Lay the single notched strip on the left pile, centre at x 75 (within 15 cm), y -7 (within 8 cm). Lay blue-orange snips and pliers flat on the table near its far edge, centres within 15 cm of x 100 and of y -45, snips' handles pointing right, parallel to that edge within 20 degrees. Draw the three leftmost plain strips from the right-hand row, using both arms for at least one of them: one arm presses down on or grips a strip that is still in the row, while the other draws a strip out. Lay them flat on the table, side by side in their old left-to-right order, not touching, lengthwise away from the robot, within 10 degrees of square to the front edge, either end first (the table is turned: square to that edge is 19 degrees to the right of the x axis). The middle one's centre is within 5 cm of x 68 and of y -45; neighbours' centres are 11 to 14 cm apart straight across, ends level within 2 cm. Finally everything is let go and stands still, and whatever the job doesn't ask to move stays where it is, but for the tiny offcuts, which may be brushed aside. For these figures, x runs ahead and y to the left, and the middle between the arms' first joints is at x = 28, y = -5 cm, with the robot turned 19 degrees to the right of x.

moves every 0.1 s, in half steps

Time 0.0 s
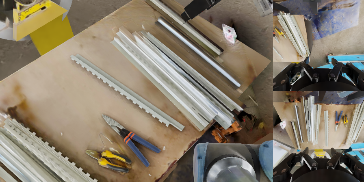C560 R531587357466587536426499433088 L383592219470590532426499432087

L512508518
L522516535499500498500
L545530565495498495500
L556540585493496494500
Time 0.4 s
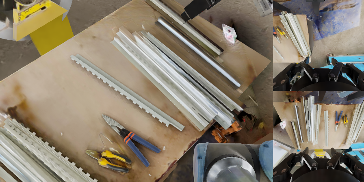C560 R531587357466587536426499433088 L388595226471591530427499432087

L572550606493496494492
L573552610494498492492
L576554613494498492489
L576554613492496492500
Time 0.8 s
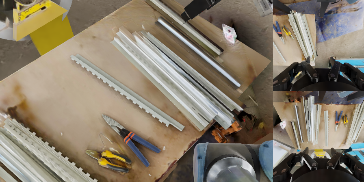C560 R531587357466587536426499433088 L402605246475593526428500431078

L578550613493496494493
L576550613494496492500
L576550613494498492493
L575552615492496492500
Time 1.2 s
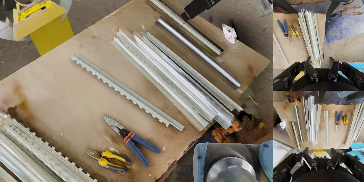C560 R531587357466587536426499433088 L416615267479596521430500429071

L577552615492498492493
L578552613494496492500
L578552613494498492493
L578552613494496492500
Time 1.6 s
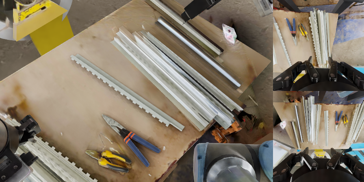C560 R531587357466587536426499433088 L430624288483597516431500427064

L578552613494498492493
L576552613494496492500
L578552613494496492493
L577552615492496492500
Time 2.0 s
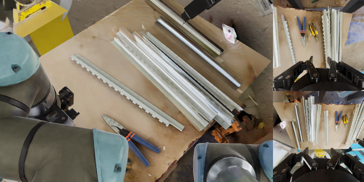C560 R531587357466587536426499433088 L444634308488599512433500426057

L578552613492498492493
L576554613492498492500
L576554611494496492493
L578554611494496492500
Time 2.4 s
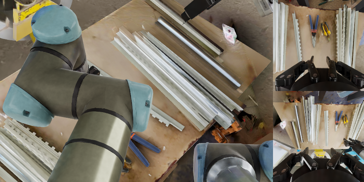C560 R531587357466587536426499433088 L458643329493599507434501424050

L578554611493496494493
L578556613492498492500
L576558611492498492493
L575562609492498492500
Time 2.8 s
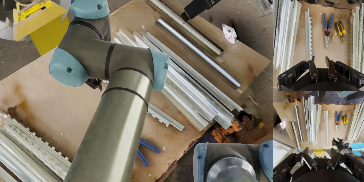C560 R531587357466587536426499433088 L472653350498600502436500423043

L560578586493496494495
L547594566495498497500
L523586531
L513564514
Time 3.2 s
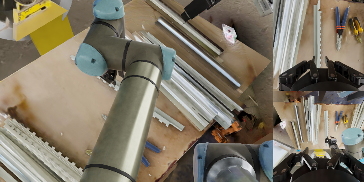C560 R531587357466587536426499433088 L479667361500600500437500423040

L502532501
L502516501
L502504501
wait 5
L500516500
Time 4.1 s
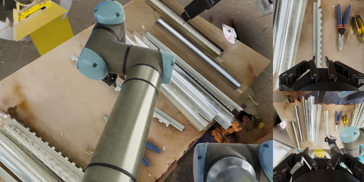C560 R531587357466587536426499433088 L479671361500600499437499423040

L501532502
L501548502
L502554501
L501556498
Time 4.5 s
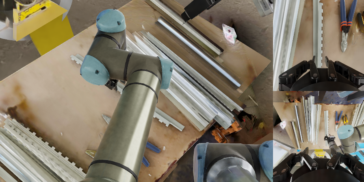C560 R531587357466587536426499433088 L479679361500600500437500423040

L501554498
L500542500
L500532500
L500516500500500500460
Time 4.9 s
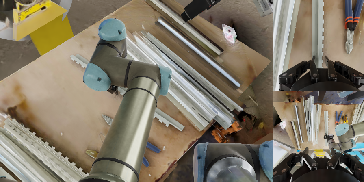C560 R531587357466587536426499433088 L479686361500600500437500423040

L499508498500500500460
L499502498500500500461
L498502499500500500477
L498496499500500500485
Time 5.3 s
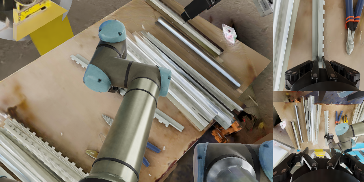C560 R531587357466587536426499433088 L479686361500600500437500423015

L498496499500500500485
L499496498500500500485
L500498500
L500498500
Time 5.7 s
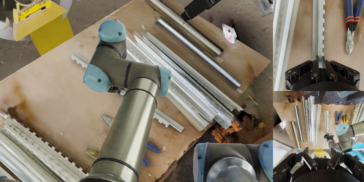C560 R531587357466587536426499433088 L479686361500600499437499423015

hold
hold
hold
hold
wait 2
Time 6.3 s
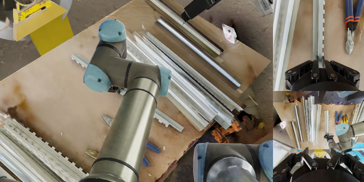C560 R531587357466587536426499433088 L479686361500600499437499423015

L498476499
L498454499
L490414489
L483392477
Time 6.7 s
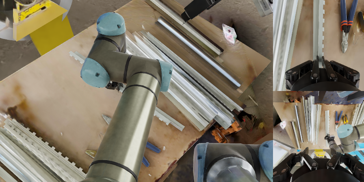C560 R531587357466587536426499433088 L479677360500600499437499423014

R490516491499500498500 L455418436499498502490
R482532481495498495500 L430460403497496503490
R464564464492498492500 L414490380495496503490
R454584453488496489500 L414488380497498503490
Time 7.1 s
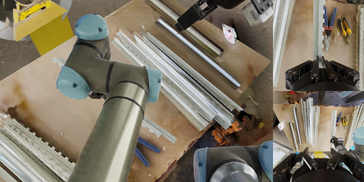C560 R526594353469589532427499432088 L467669342498600497438496422014

R441604441487496486492 L415492381497498503490
R440608439486496484492 L414492380497498503490
R438610436486496484489 L414492380495496503490
R438610436486496484500 L414492380495496503490
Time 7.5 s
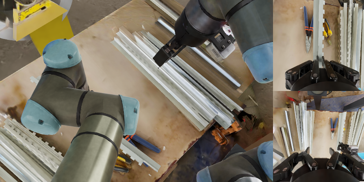C560 R515614342477594523428500430078 L451668320496600494440493421014

R438610436485496486493 L415494381497496505490
R438612436486496484500 L415494381497498505490
R438610436484496483493 L415494383
R438610436486494484500 L416494385497498503490
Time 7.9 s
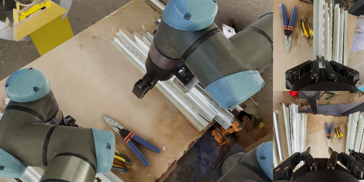C560 R504634330486598514430500428071 L436667298494599491441489420014

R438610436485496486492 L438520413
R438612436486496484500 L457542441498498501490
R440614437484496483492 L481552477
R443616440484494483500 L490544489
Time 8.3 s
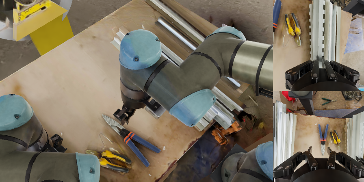C560 R494652320495600505432500426065 L428673288493599490442488419014

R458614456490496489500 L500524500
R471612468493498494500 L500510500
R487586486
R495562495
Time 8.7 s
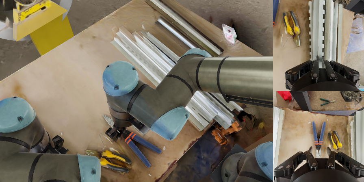C560 R487673313500600500434500425061 L428676288493599490442488419014

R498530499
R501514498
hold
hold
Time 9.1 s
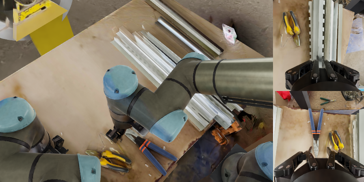C560 R487675313500600499434500425061 L428676288493599490442488420014

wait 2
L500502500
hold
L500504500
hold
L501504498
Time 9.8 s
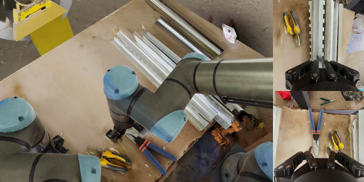C560 R487675313500600499434500425061 L428676288493599490442488420013

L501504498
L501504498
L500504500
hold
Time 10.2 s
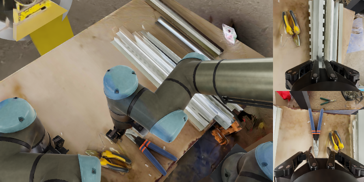C560 R487675313500600499434500425061 L428677288493599490442488420013

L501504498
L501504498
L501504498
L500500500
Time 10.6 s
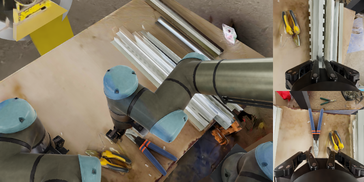C560 R487675313500600499434500425061 L428677288493599490442488420013

hold
hold
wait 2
R519502491 L500500500500500500515
R536504481 L500500500500500500515
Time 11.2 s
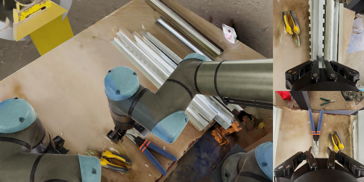C560 R488676313500600499434500425061 L428677288493599490442488420013

R557506472 L500500500500500500515
R562508469 L500500500500500500507
R557518472 L500478500
R548526475 L500458500
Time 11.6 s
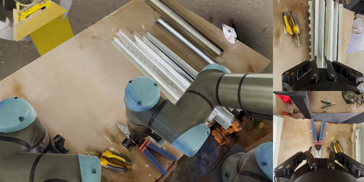C560 R500678306500600499434500425061 L428675288493599490442488420028

R526544488 L504418499
R512554495 L509394496
R499550502 L551402480514484510521
R502538501 L586428463526468519521
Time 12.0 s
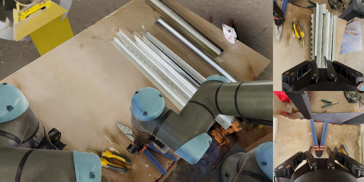C560 R502686305500600500434499425061 L434659285490599493447489416035

R500518500501500498460 L610460452531458525537
R500510500501500498460 L603472455529462522524
R500500500500500500460 L579486465521472516523
R499500502500500500460 L556490475515480512513
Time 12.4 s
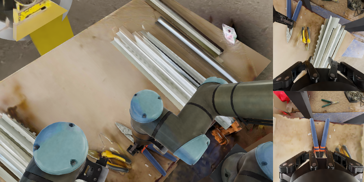C560 R502688305500600500434500425042 L451654278478597506467499405069

R500498500500500500460 L523494490507490506507
R502500501500500500460 L510498494
R500498500500500500460
R500500500
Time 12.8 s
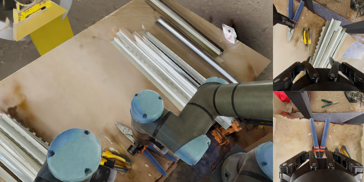C560 R502688305500600500434500425042 L453654277475597508470500405072

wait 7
R499478502
R499458502
R484432523500492500490
R470424544500484500490
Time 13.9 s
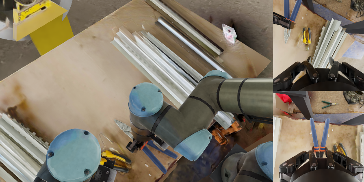C560 R500680307501600500436500423042 L453654277475597508470500405072

R443446582500470500490
R430478602500462500490
R418502617500456500490 L513512512
R418502617500456500490 L526524526
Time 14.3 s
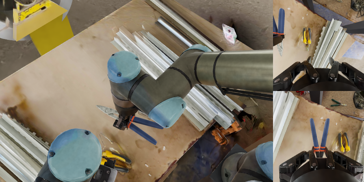C560 R487675326500600500456500410042 L454655278475597508470500404072

R418502617500456500490 L553548549
R418502615500456500490 L570562566
R418502615500456500490 L577576570
R418502615500456500490 L573580567
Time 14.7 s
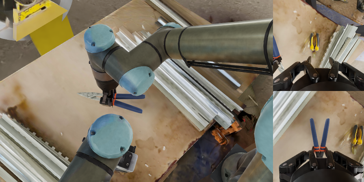C560 R472675347500600500483500402042 L466666289475597508470500404072

R420502616500456500490 L549568544
R420502616500456500490 L527556524
R420504616500456500490 L507530506
R418504615498456499490 L504516501
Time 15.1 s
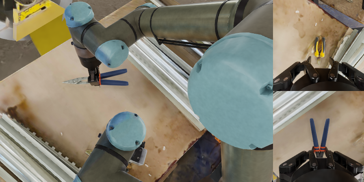C560 R459675366500600500507500400042 L471675294475597508470500404072

R418504615498456499490
R418502617500456500490
R420504616500456500490
R420504616500456500490
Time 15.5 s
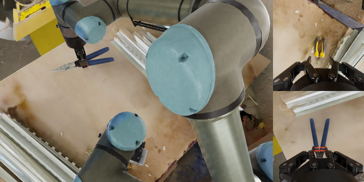C560 R441676390500600500538500408042 L471675293475597508470500404072

R420504616501456498490
R420504616500456500490
R424512610501456498490
R429520604498458499490
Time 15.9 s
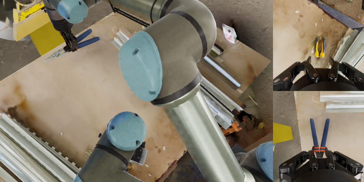C560 R428676409500600500560500420042 L471675293475597508470500405072

R454546566500474500490
R479566534500488500490
R499562504
R499542502
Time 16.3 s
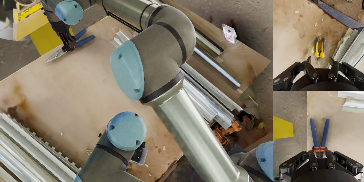C560 R422686418500600500569500428042 L471675294475597508470500405072

R500518500
R500510500
hold
hold
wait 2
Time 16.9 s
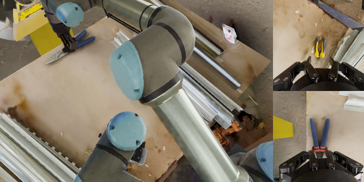C560 R422688418500600500569500428042 L471675294475597508470500405072

R500500500500500500514 L502518501500506500500
R500498500500500500514 L504538501500510500500
R500498500500500500514 L502558499500508500500
R500498500500500500510 L501562498
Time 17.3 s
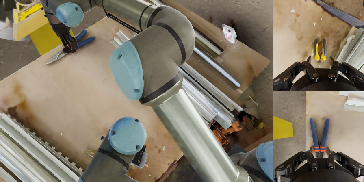C560 R422688418500600500569500428056 L472682294476597509466500406072

R500478500 L498552499
R500456500 L498540499
R512416493500504500500 L498520499500500500460
R524394488500508500500 L499510498500500500460
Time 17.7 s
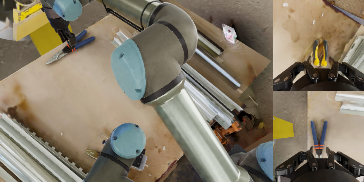C560 R423679417500600500568500427056 L472689294476597509466500406064

R567414464500528500500 L498502499500500500460
R603454446500544500500 L498502499500500500460
R627482432500554500494 L498500499500500500460
R624484435500554500494 L499502498500500500460
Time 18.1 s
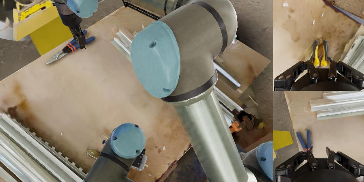C560 R438670409500600500550500414056 L472689294476597509466500406056

R625490433500552500492
R627490434500552500500
R627490432502552501495
R627490434502554501500
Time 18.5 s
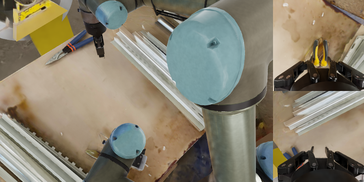C560 R464669395500600500515500401046 L472689294476597509466501406056

R625490432500554500495
R627490434500552500500
R625490432500552500495
R625492432502552501500
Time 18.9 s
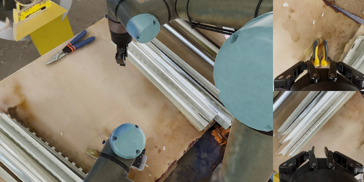C560 R487667382500600500481500402041 L472689294476597509466501406056

R625492432500554500495
R627492434500552500500
R627492434500552500495
R627492432500552500500
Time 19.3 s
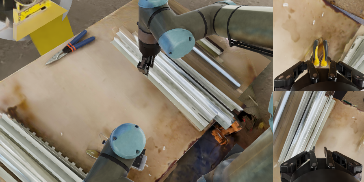C560 R508666371500600500454500411038 L472689294476597509466501406056

R625496432500554500494
R625498432500556500500
R604530442500546500500
R584556454500534500500
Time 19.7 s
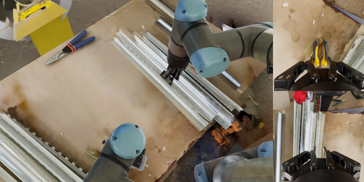C560 R532668358500600500425500433032 L472689294476597509466501406056

R543568476500516500500
R519554491500506500500
R500530500
R501514498
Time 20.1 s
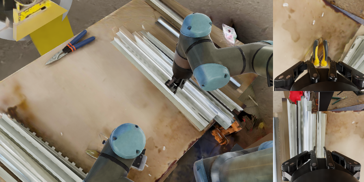C560 R536677356500600500422500437032 L472689294476597509466501406056

hold
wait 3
R502516501 L499480498
R504530501 L499458498
R504544501 L481428518500512500490
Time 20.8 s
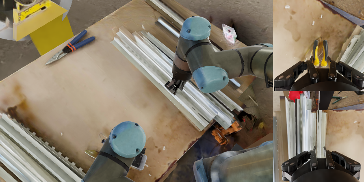C560 R536679356500600500422500437032 L471686293476597508466500406056

R502546501 L464414536500524500490
R500540500 L429440566500546500490
R500530500 L408472583502558501490
R500514500500500500469 L392500598502568501490
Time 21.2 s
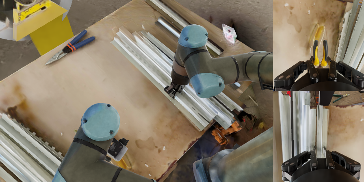C560 R536687356500600500422500437031 L458675306479597515440500420056

R500506500500500500469 L392500598500568500490
R500500500500500500470 L392500598500568500490
R500500500500500500484 L392500598500568500490
R500500500500500500485 L392502596500568500490
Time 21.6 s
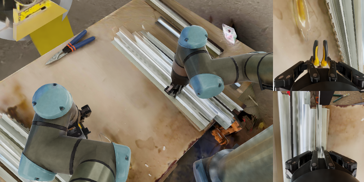C560 R536687356500600500422500437016 L439675324488597523412500453056

R500500500500500500485 L392502596500568500490
L392500596500566500490
L392500596500568500490
L393502594500568500490
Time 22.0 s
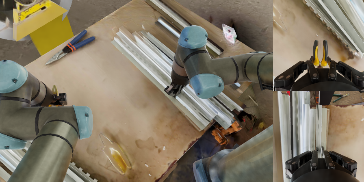C560 R536687356500600500422500437016 L422675339497597525401500489056

L393502594500568500490
L393502594500566500490
L392502596500568500490
L393504594500568500490
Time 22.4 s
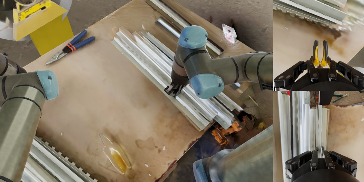C560 R536687356500600500422500437016 L400676359510597523407500538056

L393504594500568500490
L401514586500564500490
L409526578500560500490
L444552547500536500490
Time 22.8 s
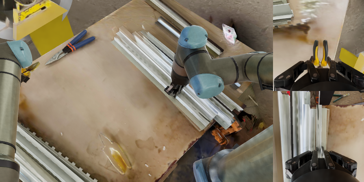C560 R536687356500600500422500437016 L383679375518597518429500571056

L472570522500514500490
L496560501
L496540501
L496518499
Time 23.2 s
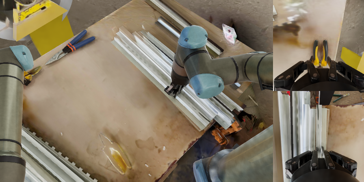C560 R536687356500600500422500437016 L381688376519597517431500573056

L496510499
hold
hold
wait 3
R492484492 L501500498500500500514
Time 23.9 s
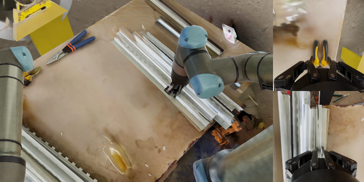C560 R536687356500600500422500437016 L380688376519597517431500573056

R483470485 L501500498500500500514
R459466467 L501500498500500500514
R440474453 L500498500500500500510
R418486433502496501490 L500476500
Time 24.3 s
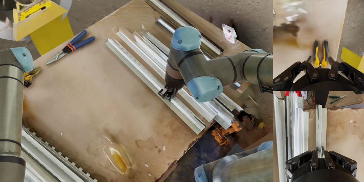C560 R530683350500600499422500437016 L381689376519597517431500573070

R410492425 L499454502
R406496417500496500490 L507412498
R406498417500496500490 L516384496
R405498419 L528398489514528516493
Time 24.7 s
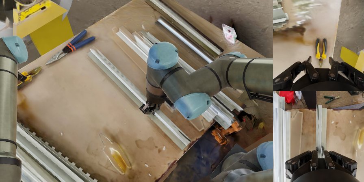C560 R511682334500600500424500434016 L382675375518597518432499574070

R403498419500496500490 L537430487527554532493
R403496421500496500490 L547456479534574542487
R403498419 L555460479534572542494
R410500425500496500490 L560466476534572542488
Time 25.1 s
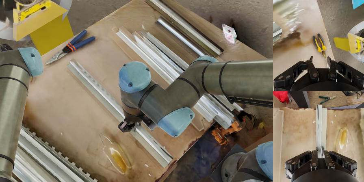C560 R493682319500600500426500433016 L391668371505595532473471592057

R419500431 L560466476534572542493
R444512452500496500490 L560466476534572542487
R464526470 L560468476534572542493
R486530490 L562468477535572540487
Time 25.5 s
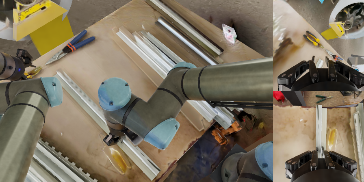C560 R484684311500600500427500431016 L400664367500587549519452586044

R495526497 L562468477535572540493
R500514500 L564466475535572540487
R500506500 L562468475534572542493
L562468475534572542488
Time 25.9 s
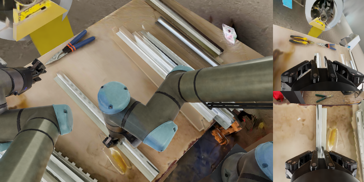C560 R483687310500600500427500431016 L413658362507574567570449549031

L562470475534572542494
L565468474534572542488
L565468474534572542493
L565468474535572540487
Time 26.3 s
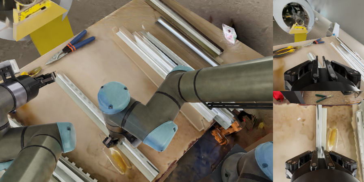C560 R483687310501600500427500431016 L424654357522562575594466500018

L563470473535572540493
L558472474534568538488
L554476475530562537495
L540480482522546526493
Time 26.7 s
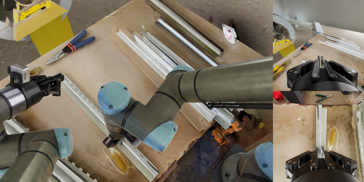C560 R483687310500600500427500431016 L435650353540554574590493456006

L528486487516532519500
L512488495508514508500
L506492500503506503500
L502494501
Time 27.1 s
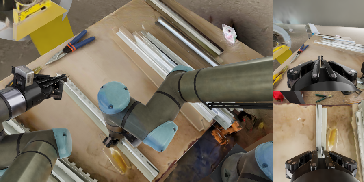C560 R483687310500600500427500431016 L437649351545553572585500447005

L502494501
L500494500
L500494500
L500494500
L499496502
hold
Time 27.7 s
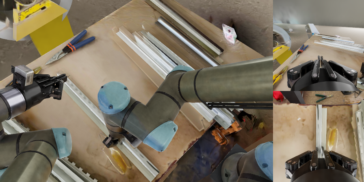C560 R483687310500600500427500431016 L437648351545553572585500447005

hold
hold
hold
R500500500500500500514
R500500500500500500514
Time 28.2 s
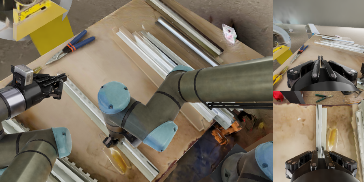C560 R483687310500600500427500431019 L437648352545553572585500447005

R500498500500500500514
R500498500500500500507
R500478500
R499458502
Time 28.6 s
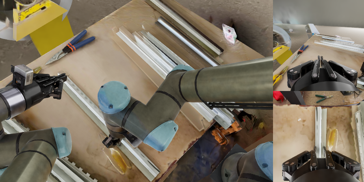C560 R484685310501600500427500431030 L437648352545553572585500447005

R498432531
R497422557
R498440603500502500500
R498468626
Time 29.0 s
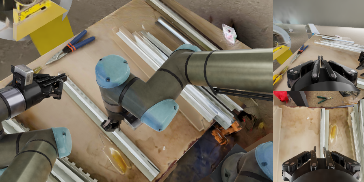C560 R484673322501600500427500432030 L437648352545553572585500447005

R500490643500504500500
R500490641
R500490643500504500500
R500490643
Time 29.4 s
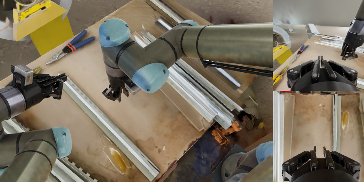C560 R484672345500600500426500433030 L437648352545553572585500447005

R500492643
R502492641500502500500
R502492641 L518506509
R500490641500504500500 L537512518
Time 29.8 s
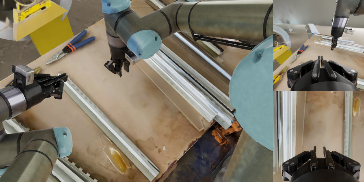C560 R484670371500600500424500435030 L438648352545553572585500447005

R500490643 L573524536
R500492643500504500500 L593530547
R500492643 L613538558
R500492641 L616540561
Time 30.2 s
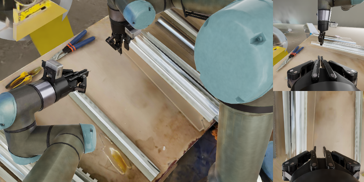C560 R484668397500600500423500436030 L453653360545553572585500447005

R500492641500502500500 L622542563
R500494641 L622540563
R500496643500504500500 L622540563
R502498643 L623540561
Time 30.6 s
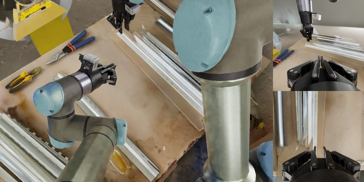C560 R484666427500600500422500438030 L478662373545553572585500447005

R501530616500504500505 L615538557
R501560591500502500505 L608534555
R500570546 L600532553
R500556523 L600530551
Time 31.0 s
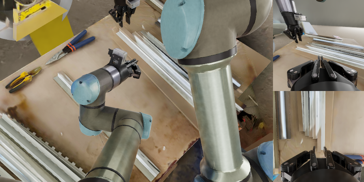C560 R484674442500600500421500439035 L498668383545553572585500447005

R499530502 L600530551
R498516499 L600530551
R498504499 L596530550
R500504500 L593528547
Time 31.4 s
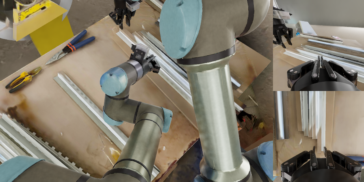C560 R484677442500600500421500439035 L516673392545553572585500447005

R500504500 L571526535
L551524526
L528524518
L525524517
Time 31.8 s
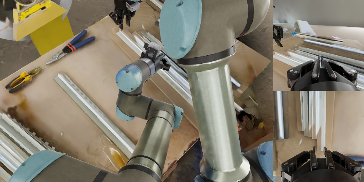C560 R484677442500600500421500439035 L525677397545553572585500447005

L513518507
L506508502
hold
hold
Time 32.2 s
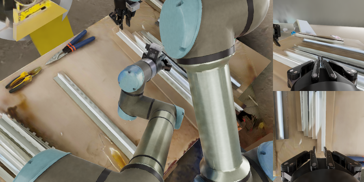C560 R484677442500600500421500439035 L526679398545553572585500447005

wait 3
L500498500
L498500499
hold
L500504500
L500504500
L500504500
L500508500
L498510499
L498512499
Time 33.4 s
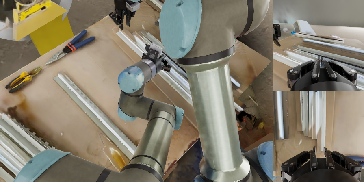C560 R484677442500600500421500439035 L526680398545553572585500447005

L500510500
L500510500
L500510500
L500510500
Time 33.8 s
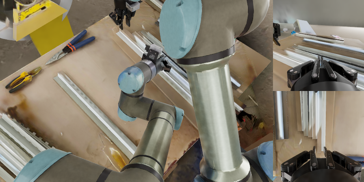C560 R484677442500600500421500439035 L526680398545553572585500447005

L500510500
L500510500
L500512500
L500500500
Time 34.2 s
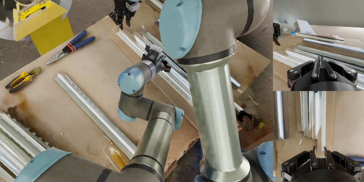C560 R484677442500600500421500439035 L526681398545552572585500447005

hold
hold
hold
L500502500
L500504500
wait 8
R498514499
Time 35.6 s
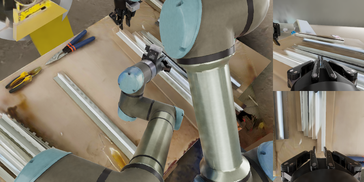C560 R484678442500600500421500439035 L526681398545553572585500447005

R496528499500498500500
R496540499
R498542499
R498536499
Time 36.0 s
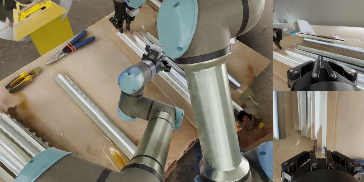C560 R484684442500600500422500438035 L526681398545553572585500447005

R498528499
R498514499500500500466
R500506500500500500466
R500500500500500500466
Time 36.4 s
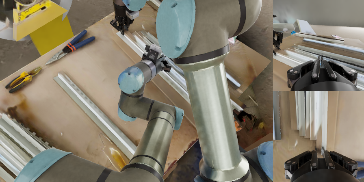C560 R484687442500600500422500438018 L526681398545553572585500447005

R500500500500500500481
R500500500500500500485
R500500500500500500485
R500500500500500500485
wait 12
R490496491
R479492484
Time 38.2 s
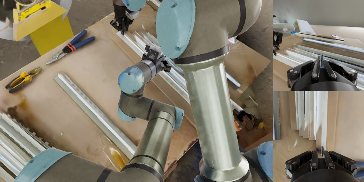C560 R483687441500600500422500438016 L526681398545553572585500447005

R468490473
R462490470
R452490461
R445490457
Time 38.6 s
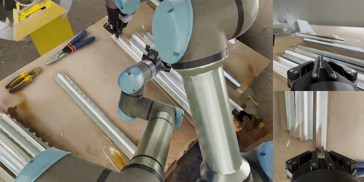C560 R476686435500600500422500438016 L526681398545553572585500447005

R436490446500498500490
R431490439500496500490
R428492429500494500490
R428494429
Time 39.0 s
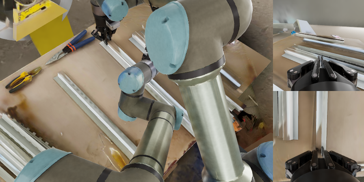C560 R463686423501600499423500436016 L526681398545553572585500447005

R428494429502494501490
R429494430
R429494430500494500490
R427494431500494500490
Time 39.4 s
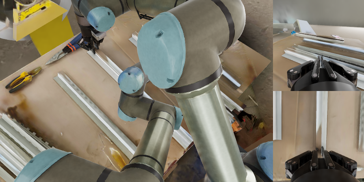C560 R452686412501600500425500434016 L526681398545553572585500447005

R434496437500494500490
R442500444500496500490
R465506468
R480510482
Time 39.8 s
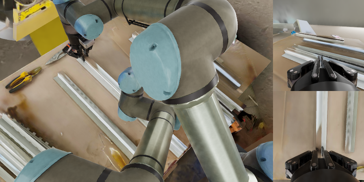C560 R441685402501600500427500432016 L526681398545553572585500447005

R495510497
R496502499
hold
hold
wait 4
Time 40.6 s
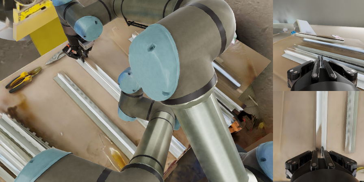C560 R441687401501600500427500432016 L526681398545553572585500447005

R500500500500498500514 L491486494
R500500500500498500514 L484470490
R500500500500500500514 L451460473
R500500500500500500507 L425456462
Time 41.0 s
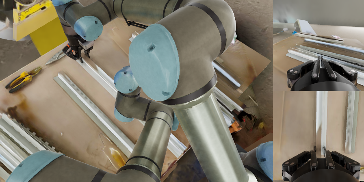C560 R441687401501600500428500431030 L523678396545553572585500447005

R500480500 L394456445
R500462500 L386452439
R521434516 L381452432
R539420531501502502500 L385452426
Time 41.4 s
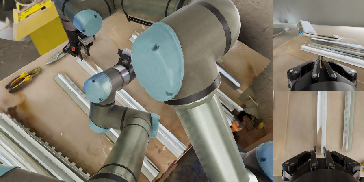C560 R441682401501600499428500431030 L503671385545553572585500447005

R574436557501504502500 L394454416501508502514
R591462569502506501500 L398454407498516506505
R607486580500506500500 L411456396496528514514
R607486580 L418458388494536517500
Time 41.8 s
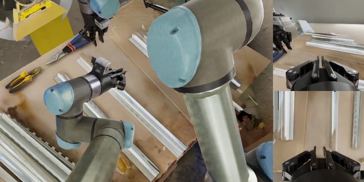C560 R459673415500600500425500434030 L482664366550558565578503437014

R609486580500504500500 L426460381492540521518
R607486580500506500500 L429462378491540518511
R609486580500506500500 L433462377493538519519
R607486580502506501500 L433462375493538519510
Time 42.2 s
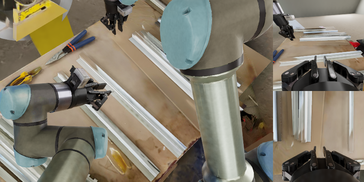C560 R479671430500600499423500436030 L469658343557568547559507420033

R595502570 L433462375492538521519
R583520563500504500500 L433464375491540520510
R550536538 L433464377491540518519
R522542518 L431464377493540519510
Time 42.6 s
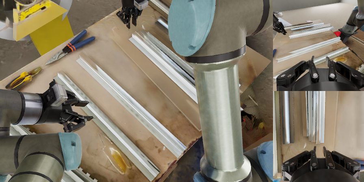C560 R492675440500600499422500438030 L457653320557577528536507407052

R501526502 L431464377493538519520
R500512500 L432464375493538519511
L431466377491538518519
L431466377493540519510
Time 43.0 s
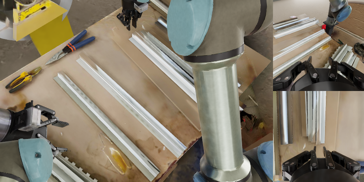C560 R492677440500600499422500438030 L445647297552585510511504401072

L435468386493536519517
L439468393494534517508
L454474422495524513510
L467480444497518510500
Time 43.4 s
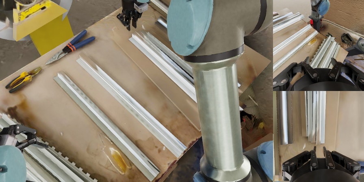C560 R492677440500600499422500438030 L435643279544590496491500400086

L486488476501508504500
L494494490
hold
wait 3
R502518501
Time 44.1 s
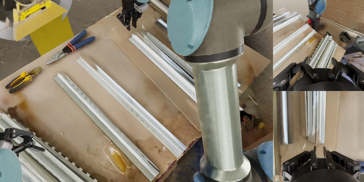C560 R492677440500600499422500438030 L433642277543590495489500401087

R502536501
R502552499
R503554497
R508538492
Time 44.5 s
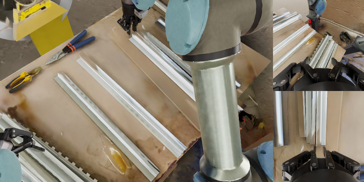C560 R493685439500600500422500438030 L433642277543590495489500401087

R512520487
R511506488500502500471
R505500495502502501471
R502500501500502500471
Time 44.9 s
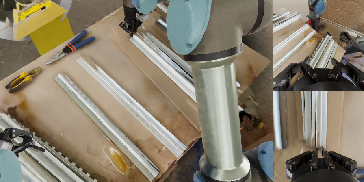C560 R494687438500600500421500438016 L433642277543590495489500401087

R500500500500500500485
R500502500500500500485
R500504500500500500485
hold
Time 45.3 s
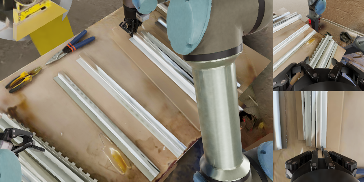C560 R494687438500600500421500438016 L433642277543590495489500401087

hold
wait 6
R493494502
R487486503
R468486498
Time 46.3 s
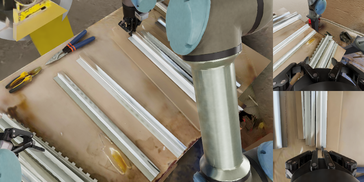C560 R492685438500600500421500438016 L433642277543590495489500401087

R454492488
R441498482
R439498480
R427498477500494500490
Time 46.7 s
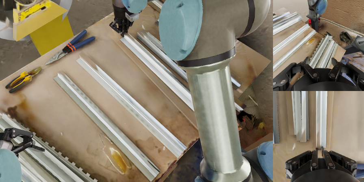C560 R482684435500600500421500438016 L433642277543590495489500401087

R418500474500492500490
R409500470500490500490
R409500470500490500490
R420500473500490500490
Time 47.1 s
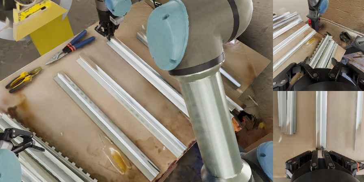C560 R466684430500600500425500433016 L433642277543590495489500401087

R431502478500492500490
R458508485
R477514492
R497512497
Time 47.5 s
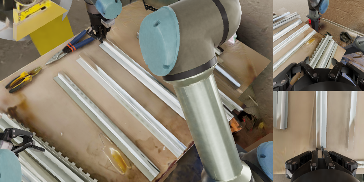C560 R459686428500600500427500432016 L433642277543590495489500401087

R498506499
hold
hold
hold
R498498499500500500514
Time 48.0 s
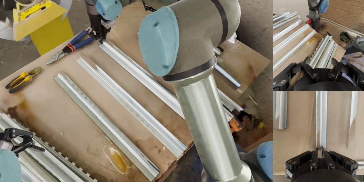C560 R459686428500600500427500432016 L433642277543590495489500401087

R498498499500500500514
R500498500500500500514
R500500500500500500507
R501478498
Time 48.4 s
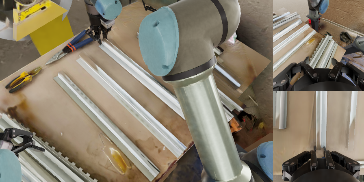C560 R459686428500600500427500432030 L433642277543590495489500401087

R502456499
R531426494
R558410490
R602422481500500500511
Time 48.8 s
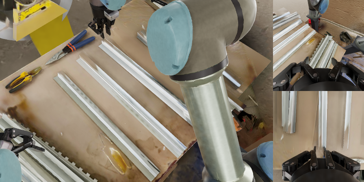C560 R465674426500600500427500432030 L433642277543590495489500401087

R622442476500500500511
R637456474500500500517
R637454476502500501507
R637456474502498501513
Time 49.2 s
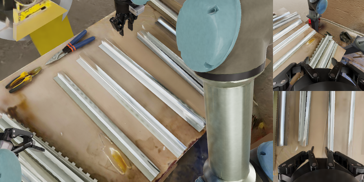C560 R490666421500600499427500432047 L433642277543590495489500401087

R637456474502498501507
R637456474500500500513
R637456474500500500507
R637458474500500500513
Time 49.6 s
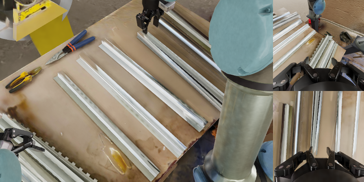C560 R512659417500600499427500431059 L433642277543590495489500401087

R638458472500500500507
R638458472500500500514
R638458472500500500507
R636458471500500500513
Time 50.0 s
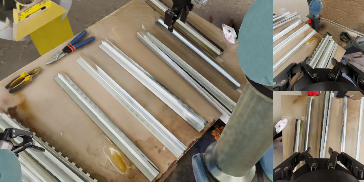C560 R540650412500600499427500431074 L433642277543590495489500401087

R638458472500500500507
R629460474500500500512
R620464476502500501506
R588474482500500500508
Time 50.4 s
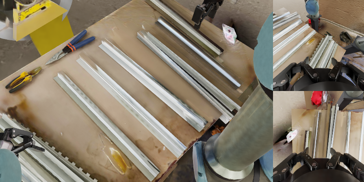C560 R563644408500600500427500431086 L433642277543590495489500401087

R564480486
R529490493
R513494497
hold
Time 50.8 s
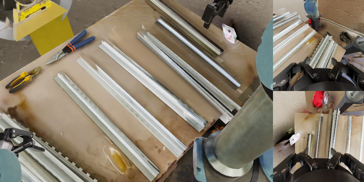C560 R569642406500600499427500431088 L433642277543590495489500401087

hold
hold
hold
hold
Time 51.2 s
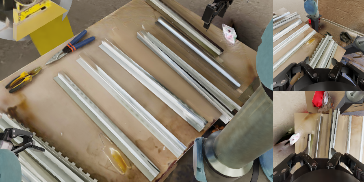C560 R569642406500600499427500431088 L433642277543590495489500401087

hold
hold
hold
hold
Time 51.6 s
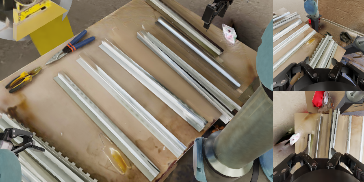C560 R569642406500600499427500431088 L433642277543590495489500401087

hold
hold
hold
hold
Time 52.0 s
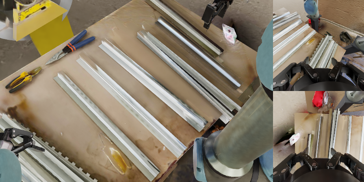C560 R569642406500600499427500431088 L433642277543590495489500401087

done
